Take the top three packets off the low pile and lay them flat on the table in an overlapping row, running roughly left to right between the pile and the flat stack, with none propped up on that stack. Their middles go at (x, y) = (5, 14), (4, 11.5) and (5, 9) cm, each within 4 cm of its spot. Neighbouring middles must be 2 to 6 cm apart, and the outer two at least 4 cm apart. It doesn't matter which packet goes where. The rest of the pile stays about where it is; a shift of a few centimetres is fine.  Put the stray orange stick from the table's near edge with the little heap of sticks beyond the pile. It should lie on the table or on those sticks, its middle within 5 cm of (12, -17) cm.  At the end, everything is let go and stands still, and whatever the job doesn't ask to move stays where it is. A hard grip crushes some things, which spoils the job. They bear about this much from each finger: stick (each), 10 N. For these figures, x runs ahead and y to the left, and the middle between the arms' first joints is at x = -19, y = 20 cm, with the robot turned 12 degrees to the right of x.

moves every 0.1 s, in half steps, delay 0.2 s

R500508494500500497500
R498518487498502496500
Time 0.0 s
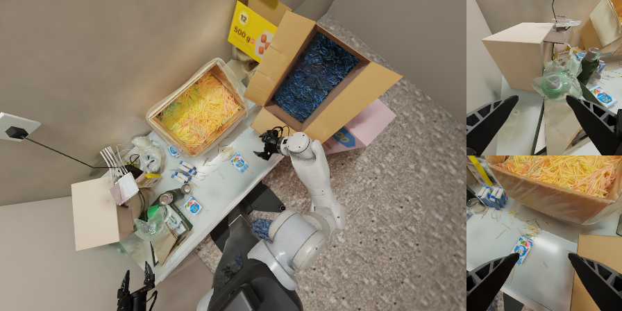C583 R529689285447583518534502594083e596659207 L391687140464557574590502543082e492665087

R496540469496504490460
R498556456493504485460e518478478
R494574439491504480469e518478476
R497586431490504476488
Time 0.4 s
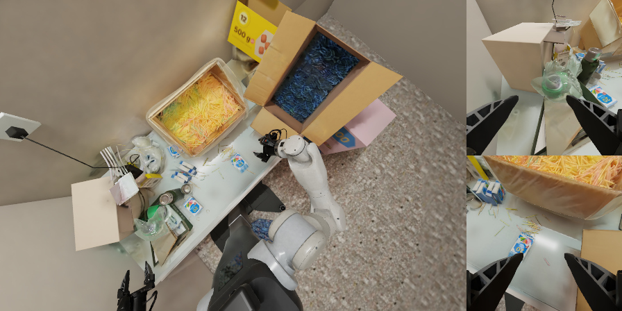C583 R529694282452586518537501593060e596660205 L391687140464557574590502543082e492665087

R490594421487504476500
R485594420487506476500
R477592423488508480500e412560430
R475590421488506480500
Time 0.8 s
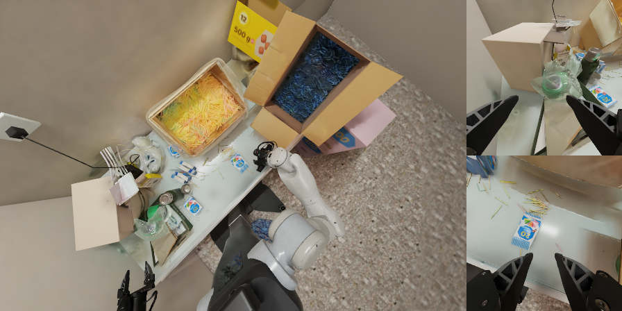C583 R531712269469594514541500591039e592662196 L391687140464557574590502543082e492665087

R480576434488504483500
R483564445491504486500
R491544463494504492500
R492528473494502494500
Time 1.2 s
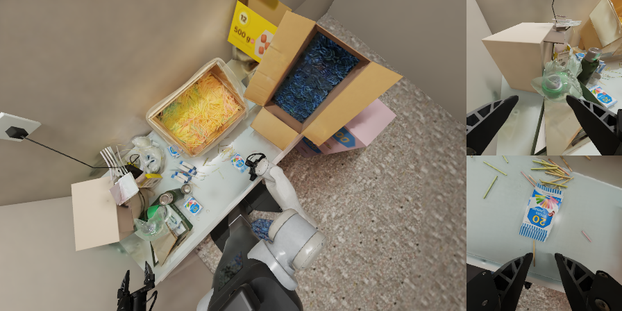C583 R528730254485599508545500589039e578670184 L391687140464557574590502543082e492665087

R498512493e480506489
R493504496e486504492
hold
hold
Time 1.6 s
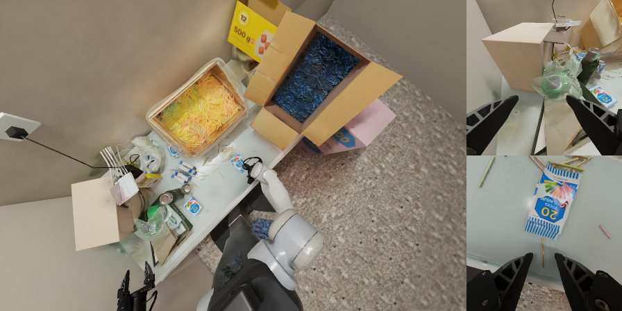C583 R527734251488599506546501589039e574672181 L391687140464557574590502543082e492665087

hold
R501508501500500500480
R503516500500498500480
R503528500500498500488e468506478
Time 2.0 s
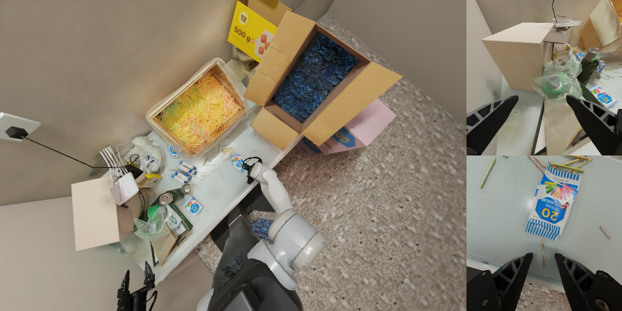C583 R527734251488599505546501589030e572672180 L391687140464557574590502543082e492665087

R503534500500496500500e461506477
R503530500
R504522501
R501510501
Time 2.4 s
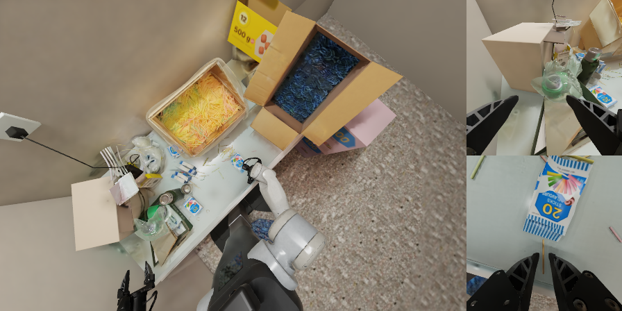C583 R527739251488599505543501590019e568673178 L391687140464557574590502543082e492665087

hold
hold
hold
hold
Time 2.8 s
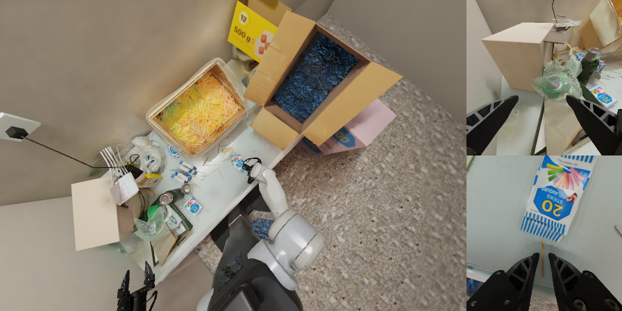C583 R527741251487599505543501590019e567673177 L391687140464557574590502543082e492665087

R500502500
R500506500
R500508500
R500506500
R500506500e478502488
R500506500e476502488
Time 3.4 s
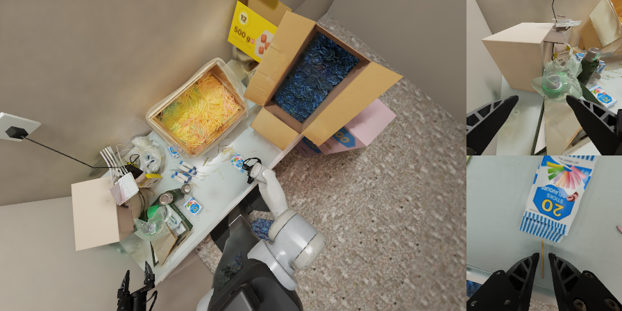C583 R527742251488599505544501590019e566673177 L391687140464557574590502543082e492665087

R499506499
R500500500
hold
hold
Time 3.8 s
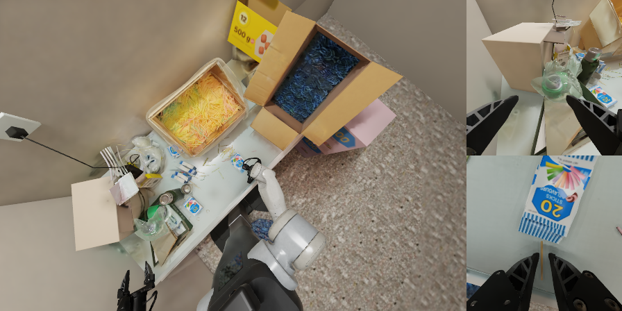C583 R527743251487599506544500590019e563674176 L391687140464557574590502543082e492665087

hold
hold
R500502500500500500488
R500502500500500500488
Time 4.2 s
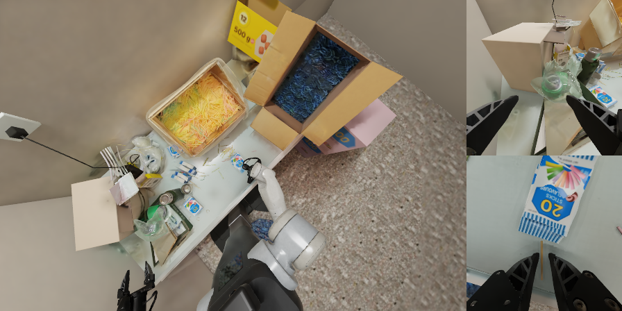C583 R527743251487599505544501590019e563674176 L391687140464557574590502543082e492665087

R500502500500500500494
hold
R500494500
R500486500
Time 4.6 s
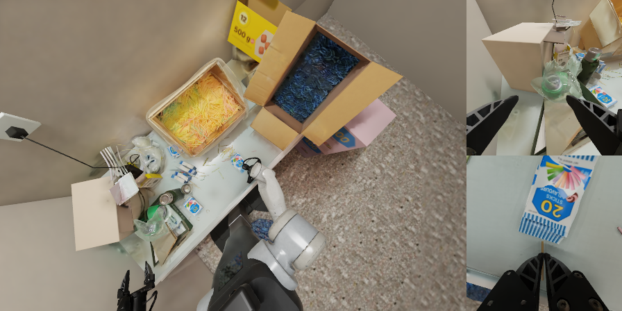C583 R527743251487599505544501590003e563674176 L391687140464557574590502543082e492665087

R494470506503492500500
R489460512504484501500e512502514
R474458525506466503500e521508539
R461462538509452503500
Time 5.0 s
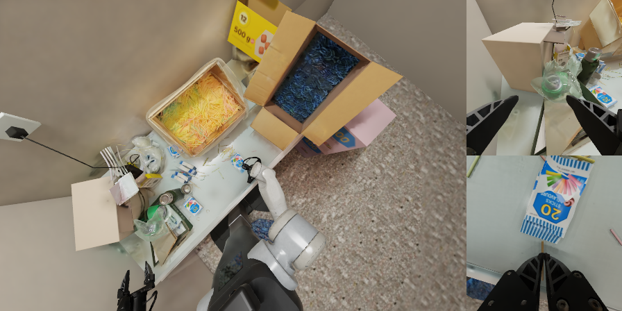C583 R527738252487599505539500592003e566674180 L391687140464557574590502543082e492665087

R446474551511436503500
R438488557511426503500e548504618
R432496562511418503500e544496636
R434500567514412502500
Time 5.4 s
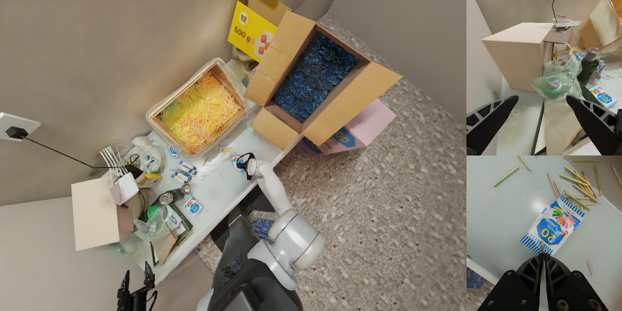C583 R517733262482598505497494600003e571676195 L391687140464557574590502543082e492665087

R431502567514414502500
R429506565511416503500e502474634
R436510561511424503500e502464629
R450516558513432501500
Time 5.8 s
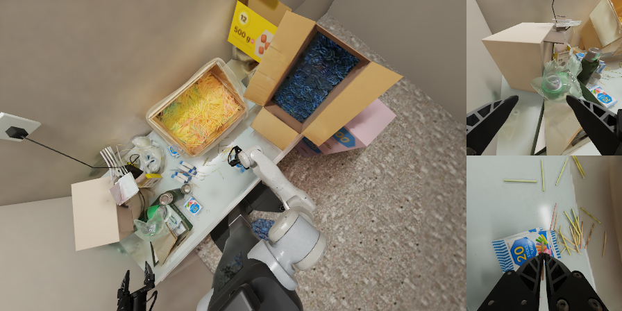C583 R502733275477597501439485578003e574674219 L391687140464557574590502543082e492665087

R457522539507446501500
R464522532506460500500e479480560
R478520518504478501500e493480543
R492518509503490500500
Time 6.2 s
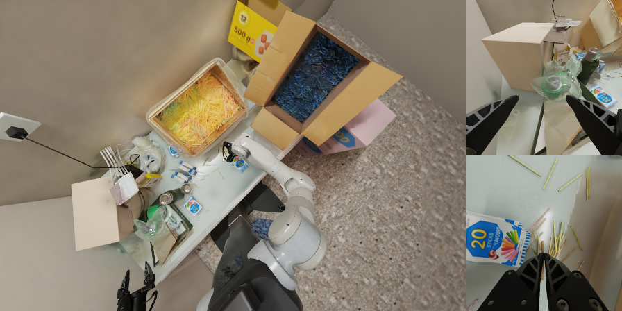C583 R495736283477597499415480549003e572669235 L391687140464557574590502543082e492665087

R497516497
R496510499
R497506497
R497502497e504492510
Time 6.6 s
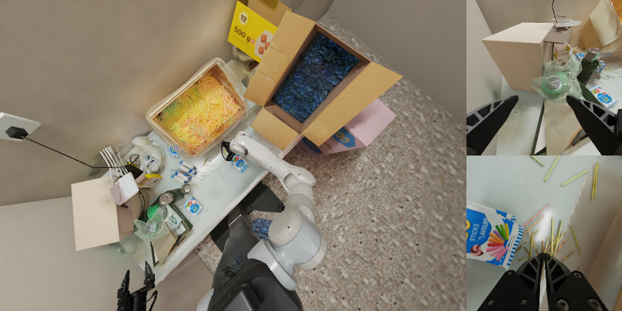C583 R493740285477597499412480543003e571667240 L391687140464557574590502543082e492665087

Re504492510
hold
hold
hold
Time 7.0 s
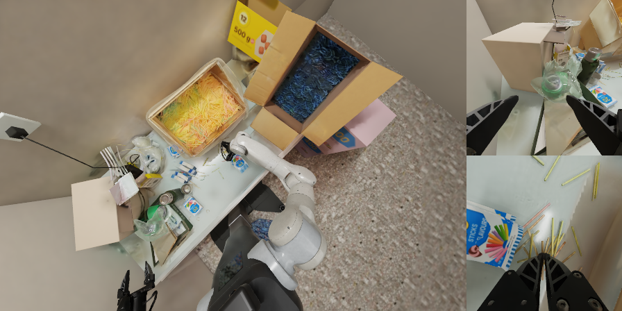C583 R493740285477597499412480542003e571666241 L391687140464557574590502543082e492665087

hold
hold
R500498500499500501513
R500498500499500501513
R500494500500500500508
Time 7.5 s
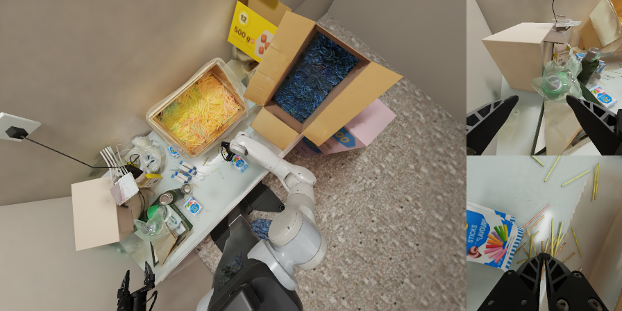C583 R493740285477597498412479542005e571666241 L391687140464557574590502543082e492665087

R500490500
R506480494501488499500e516478521
R510474490503478497500e522468529
R519474477505454491533
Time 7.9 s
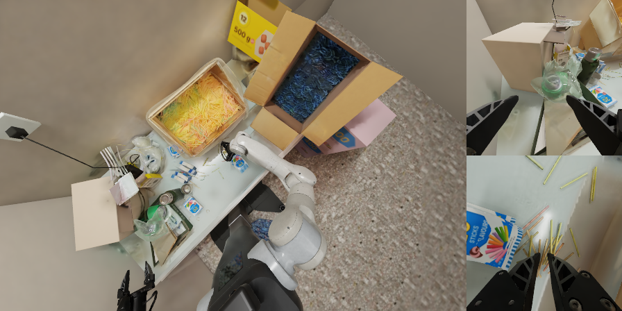C583 R493739285476597498411479541015e572665241 L391687140464557574590502543082e492665087

R525476465508436488533
R532484458511422486520
R537494452512412484500
R537504450512412484500e520452528
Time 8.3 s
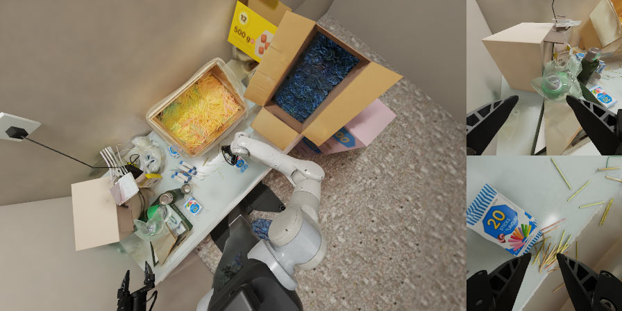C583 R498733279485599496401485498047e577657248 L391687140464557574590502543082e492665087

R536506451511416486500e516456526
R530510460507430487500
R522514468505444491500
R512516481504468496500
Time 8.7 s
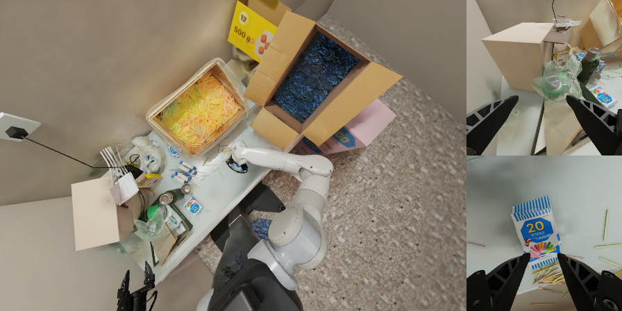C583 R505734271498600499419498442047e581650252 L391687140464557574590502543082e492665087

R508518486500486497500e496488513
R503520491e492486517
R503518503
R501512501
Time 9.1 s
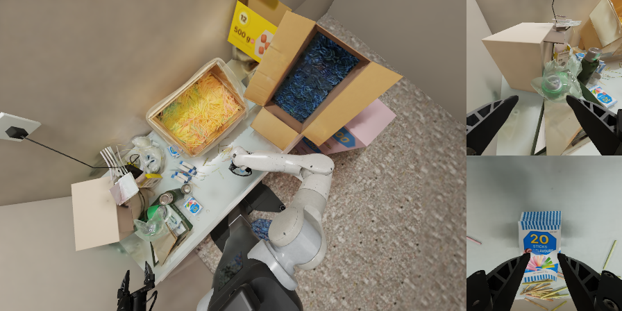C583 R506737268499600500429500430047e581648253 L391687140464557574590502543082e492665087

R500508500
R500504500
Re496490510
Re496490510
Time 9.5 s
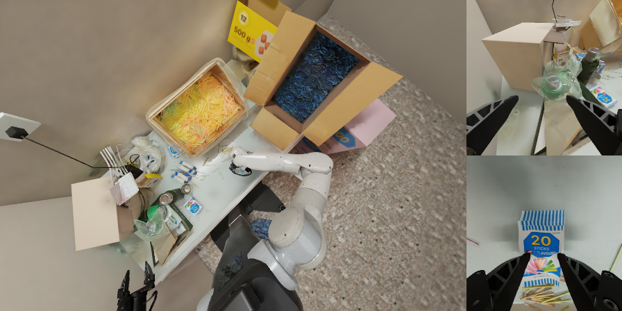C583 R506739268500600501429500430047e580648254 L391687140464557574590502543082e492665087

hold
hold
R501498499
R501496499
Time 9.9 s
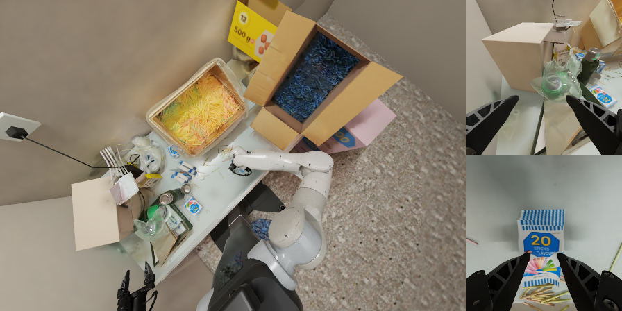C583 R506739268499600501429500430047e580647255 L391687140464557574590502543082e492665087

R504494498501502499532
R507494498501502499532
R504498498500500500519e500478514
Re498480514
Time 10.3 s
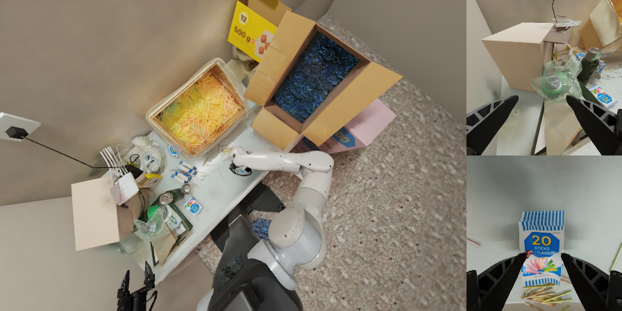C583 R507739268500600501428501430068e580646255 L391687140464557574590502543082e492665087

R499506501
R499510501
R500510500
R500506500
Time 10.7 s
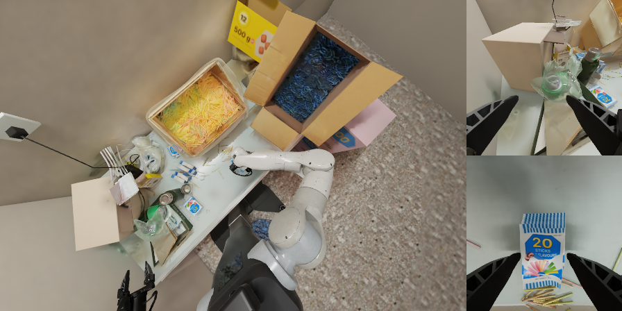C583 R507740268501600501428501430078e580644256 L391687140464557574590502543082e492665087

hold
Re497490509
Re497490509
R499498504
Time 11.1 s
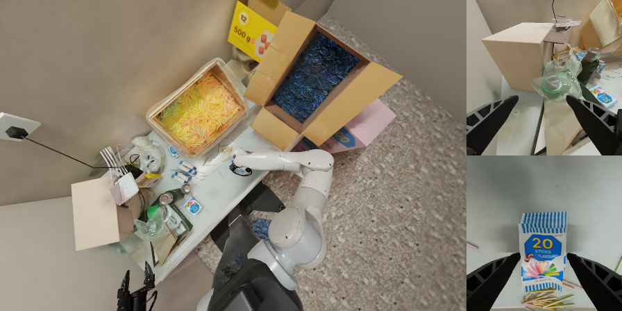C583 R507741267500600500428500430078e579645256 L391687140464557574590502543082e492665087

hold
hold
hold
R500498500
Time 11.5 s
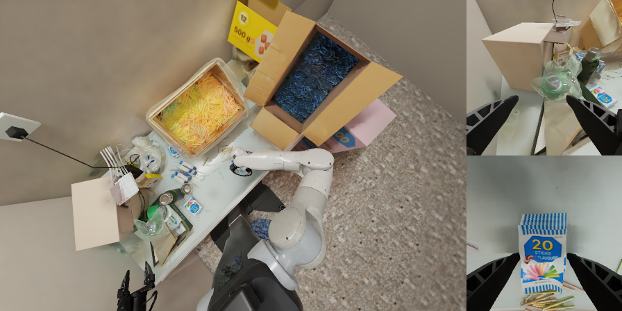C583 R507741268500600501428501430078e579644257 L391687140464557574590502543082e492665087

R501496499
R500498500
R499502499
hold
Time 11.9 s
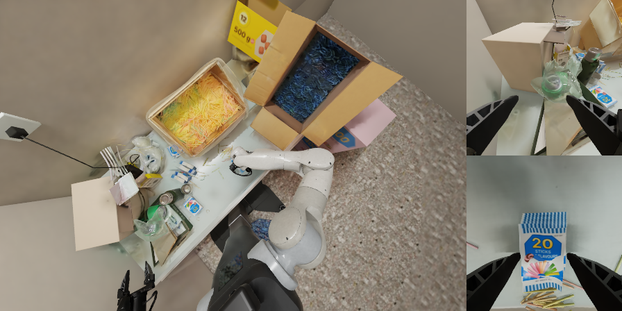C583 R507740268500600501428501430078e579644257 L391687140464557574590502543082e492665087

Re497494506
Re497492506
hold
hold
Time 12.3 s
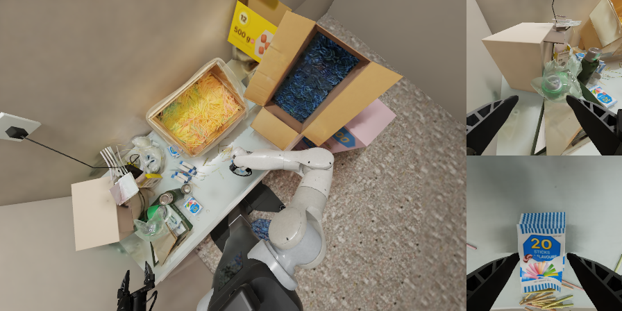C583 R507741268500600501428501430078e579643258 L391687140464557574590502543082e492665087

hold
R501500499500500500484
R500500500500500500484
R500500500500500500490
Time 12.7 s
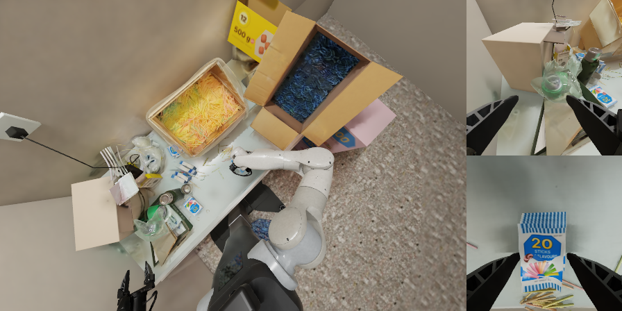C583 R507741268500600501428501430072e579643258 L391687140464557574590502543082e492665087

hold
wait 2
R500494500
R500488500
R490480488
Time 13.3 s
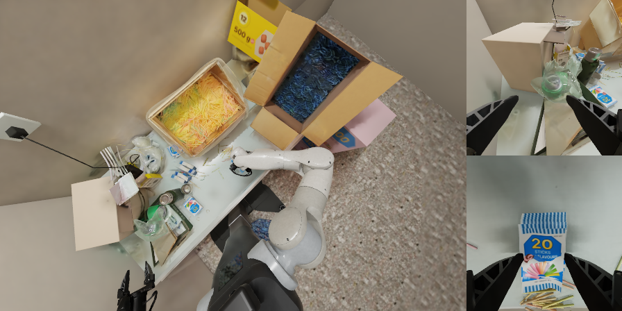C583 R507741268500600500428501430065e579643258 L391687140464557574590502543082e492665087

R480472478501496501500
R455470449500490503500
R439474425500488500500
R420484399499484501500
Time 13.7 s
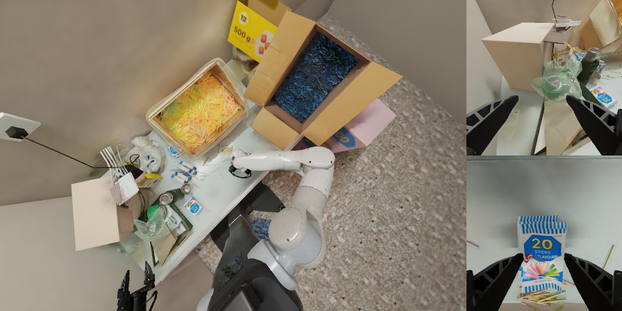C583 R505737264501600501429501429065e577644258 L391687140464557574590502543082e492665087

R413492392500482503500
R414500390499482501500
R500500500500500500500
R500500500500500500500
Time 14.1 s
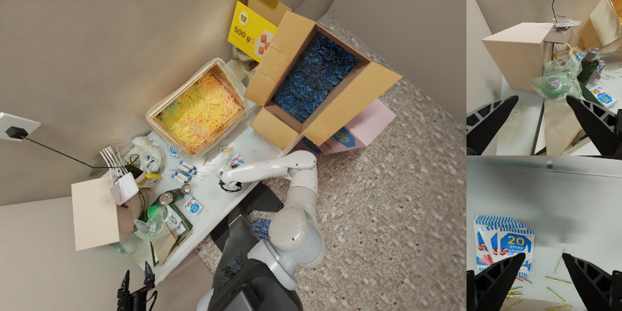C583 R490734245500600501437501422063e568654256 L391687140464557574590502543082e492665087

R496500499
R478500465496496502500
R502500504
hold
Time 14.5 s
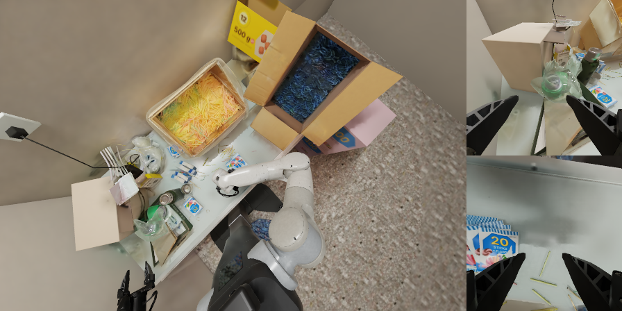C583 R488734242501600501438501421063e565657255 L391687140464557574590502543082e492665087

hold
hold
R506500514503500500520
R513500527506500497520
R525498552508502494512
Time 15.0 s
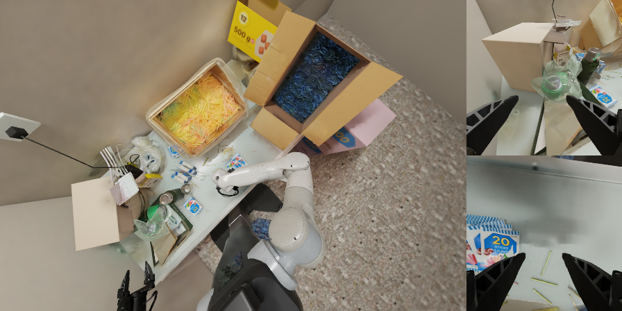C583 R488734243501600502438502421070e565656256 L391687140464557574590502543082e492665087

R536498570511502491500e509458531
R537502580511504491500e508454532
R536504573511502491500
R525514549507502493500
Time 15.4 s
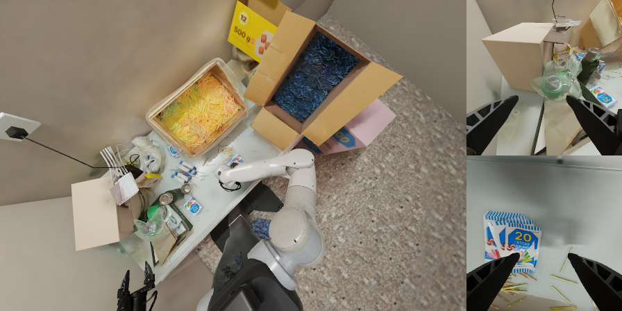C583 R493734253505600507437509423082e567652258 L391687140464557574590502543082e492665087

R515520528504502496500
R507520510e492492509
R503516500e492490512
R501508501
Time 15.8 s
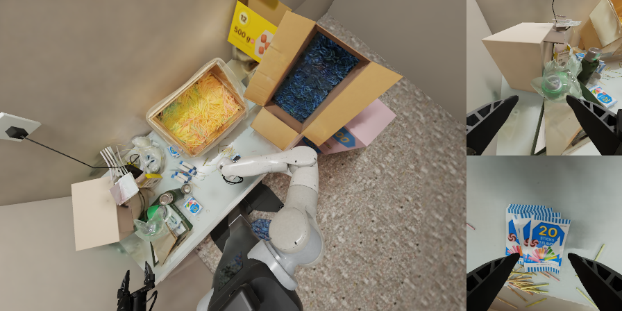C583 R498737262509599512436515424082e567649260 L391687140464557574590502543082e492665087

hold
hold
hold
R497504506
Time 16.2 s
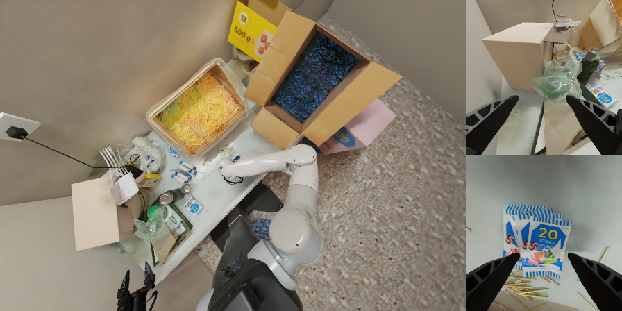C583 R498738262509599512437515424082e566648261 L391687140464557574590502543082e492665087

R495506511
R497510509
R500512503
R503510500e494492506
R503510497e495490509
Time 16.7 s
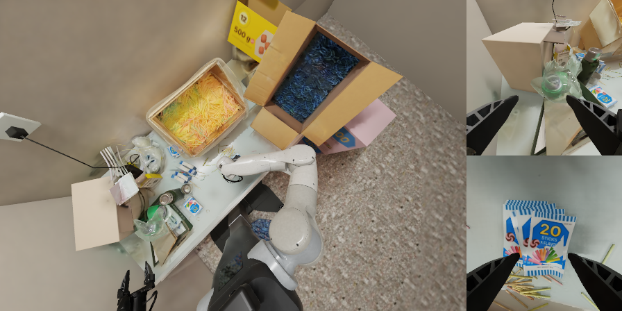C583 R497740264509599512436515424082e566648262 L391687140464557574590502543082e492665087

R501504501
hold
hold
hold
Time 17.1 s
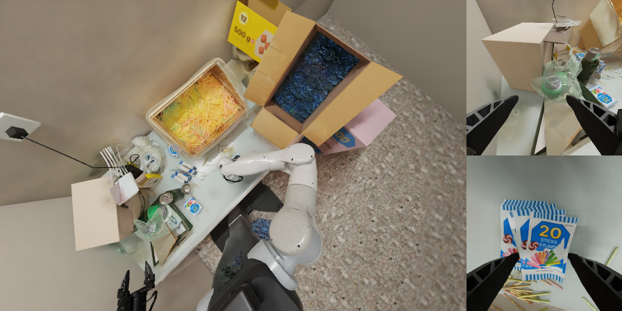C583 R498741264509599512437515424082e565647262 L391687140464557574590502543082e492665087

R500502500
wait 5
R499502499500500500480
R499504499500500500480
R500504500500500500488
hold
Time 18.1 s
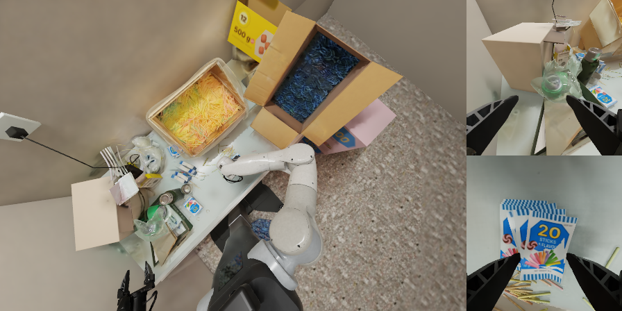C583 R497741264509599512437515424071e565648262 L391687140464557574590502543082e492665087

hold
hold
R503502500500500500506
hold
hold
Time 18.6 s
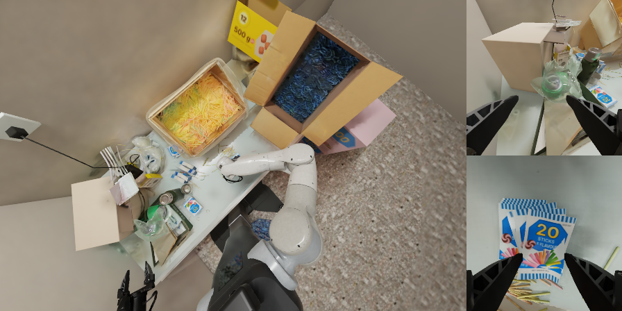C583 R497741264509599512437515424067e565648262 L391687140464557574590502543082e492665087

hold
R503494500
R503488500
R488476483499498501500
R472466468497496503500
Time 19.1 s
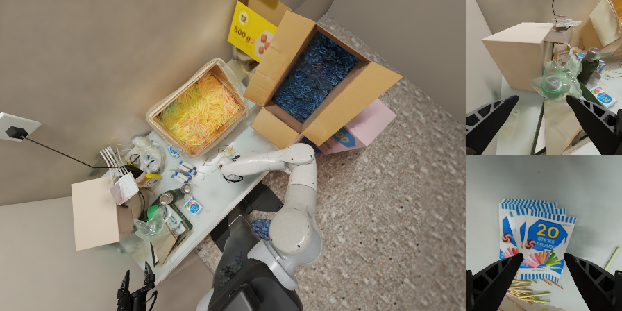C583 R498741264509599512437515424067e565648262 L391687140464557574590502543082e492665087

R445464439494494506500
R426468415492492509500
R413480397490488510500
R414490393490488510500e426532493
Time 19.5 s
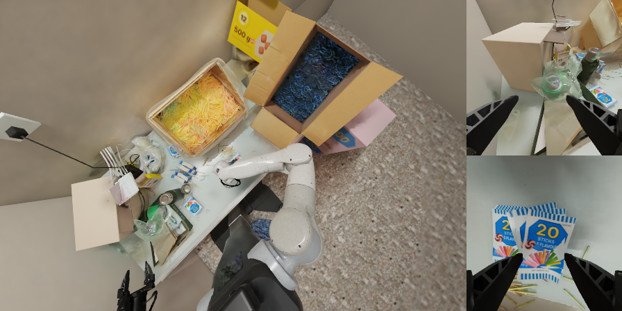C583 R492736255508599509438512422067e561649262 L391687140464557574590502543082e492665087

R426504404490490507500e429524493
R439512425493492507500
R462522458496496504500
R483526481
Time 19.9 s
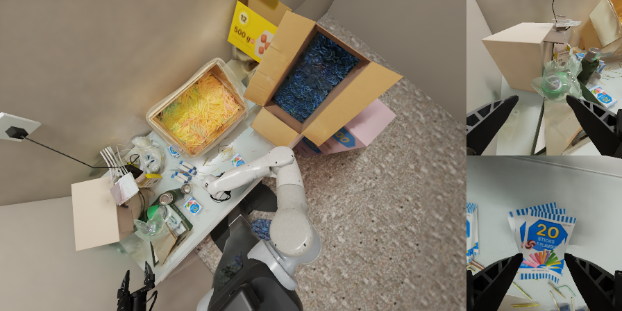C583 R475736233501600502444502417067e548656260 L391687140464557574590502543082e492665087

R498530496e485496505
R498528496e486492506
R499518504
R494510503
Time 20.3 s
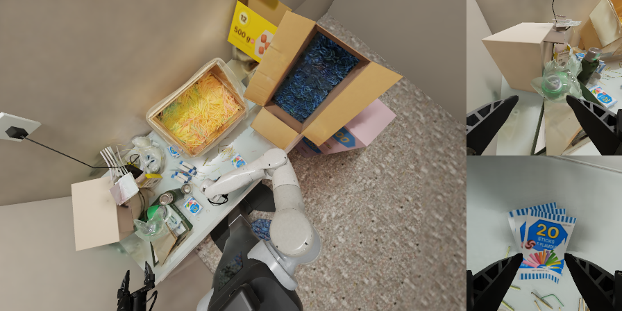C583 R473742230501600501444501417067e544658259 L391687140464557574590502543082e492665087

R497504500
hold
hold
hold
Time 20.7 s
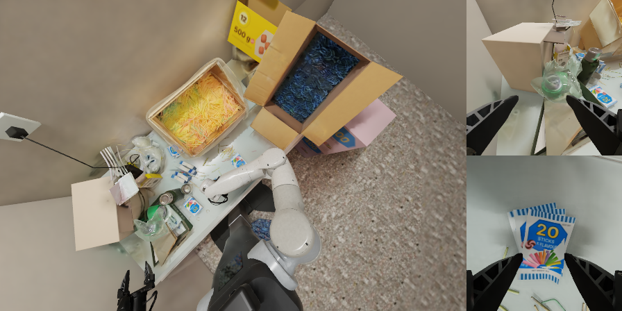C583 R473743231500600501444501417067e543658259 L391687140464557574590502543082e492665087

R497498500500500500514
R499498499500500500512
R508498494500500500508
R518498490
R519498485e506488508
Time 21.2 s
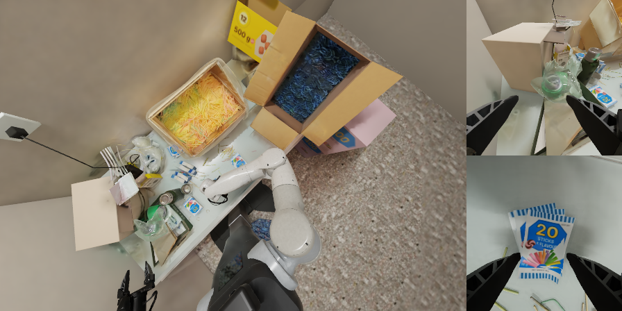C583 R473743230500600501444501417077e543657259 L391687140464557574590502543082e492665087

R515498484e502488510
R505498486
R495498485
R488498483
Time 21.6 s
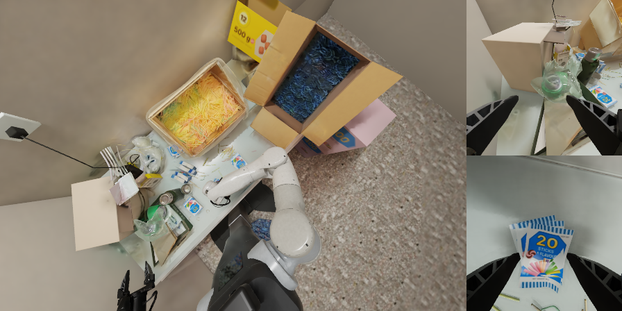C583 R476743228501600501444501417077e544656260 L391687140464557574590502543082e492665087

R488496483
R487496482e475496503
R485494478e470494505
R475494474
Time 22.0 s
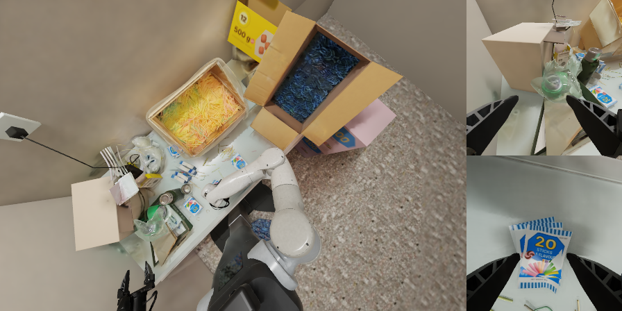C583 R475743224501600501444501417077e542657259 L391687140464557574590502543082e492665087

R472496468
R475496468
R480494472
R480496472e462494497
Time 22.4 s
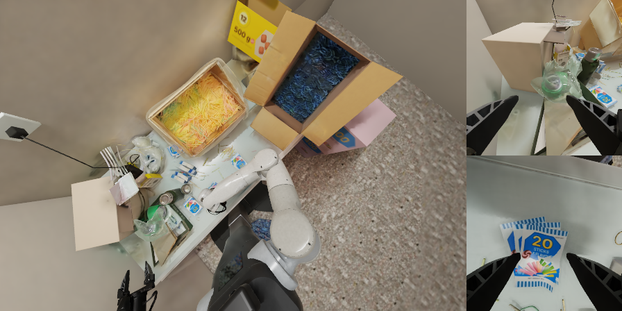C583 R471742218500600501444501417077e536658258 L391687140464557574590502543082e492665087

R478496468e458492498
R474496472
R475498471
R480498475
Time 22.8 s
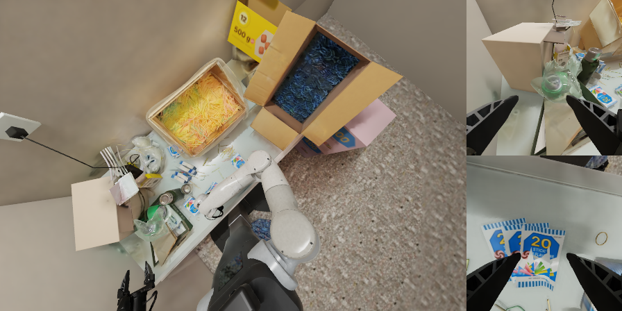C583 R467742212501600501444501417077e529658257 L391687140464557574590502543082e492665087

R484498479e466488498
R491490489e470478508
R492480500
R496460507
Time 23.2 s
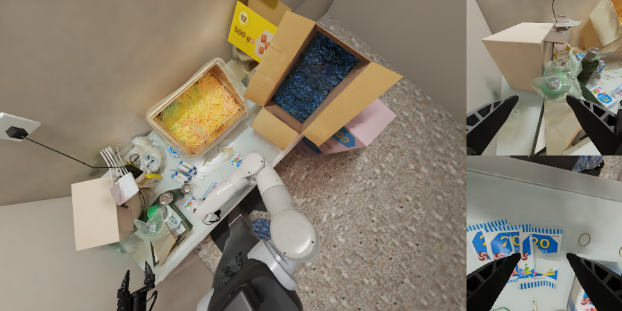C583 R464741207501600501444501417077e524658255 L391687140464557574590502543082e492665087

R500446511
R498432526e495448540
R498426534e495434545
R497438541
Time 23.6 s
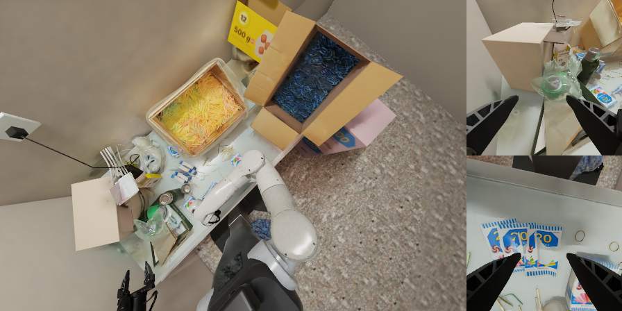C583 R465734208502600500444501417077e523654258 L391687140464557574590502543082e492665087

R499452535
R501470523
R498480514e489456520
R499490504e486462514
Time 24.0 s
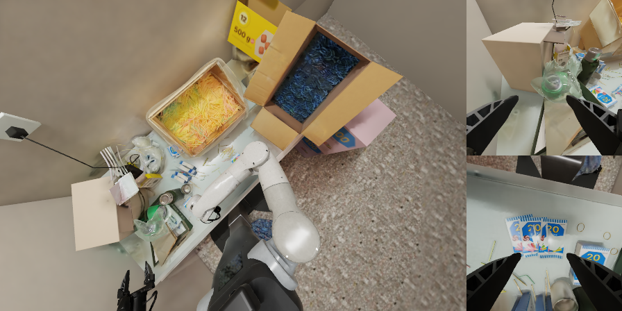C583 R465723216501600501444501417077e523644265 L391687140464557574590502543082e492665087

R496492510
R497496500
R499496499
R499496499
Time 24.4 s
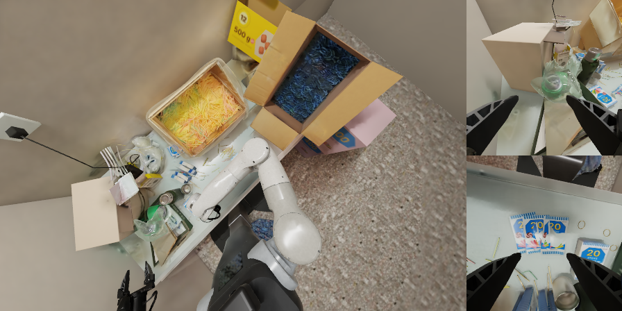C583 R465722216501600501444501417077e522640267 L391687140464557574590502543082e492665087

hold
hold
hold
hold
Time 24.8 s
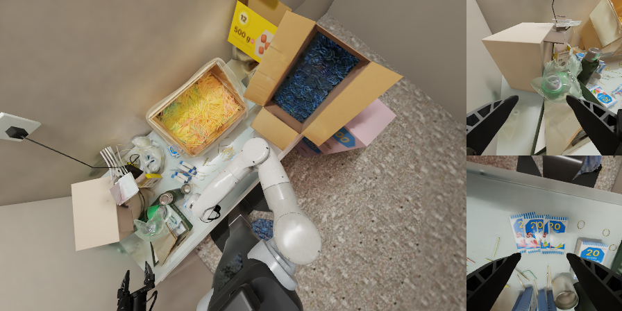C583 R465722216501600501444501417077e522640267 L391687140464557574590502543082e492665087

hold
hold
hold
hold
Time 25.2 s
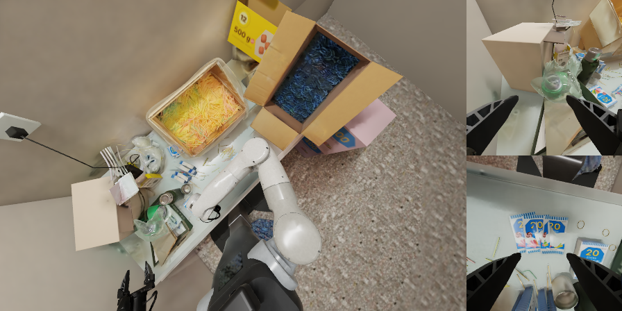C583 R465722216500600501444501417077e522640267 L391687140464557574590502543082e492665087

hold
hold
hold
hold
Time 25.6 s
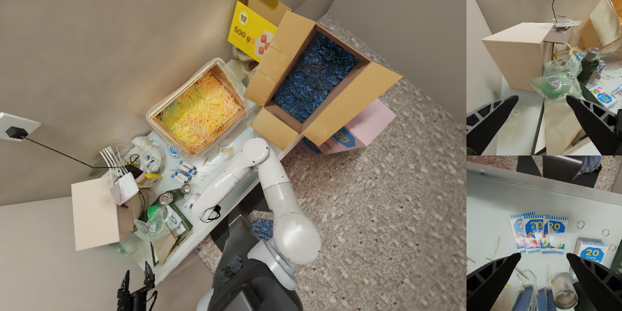C583 R465722216500600501444501417077e522640267 L391687140464557574590502543082e492665087

done
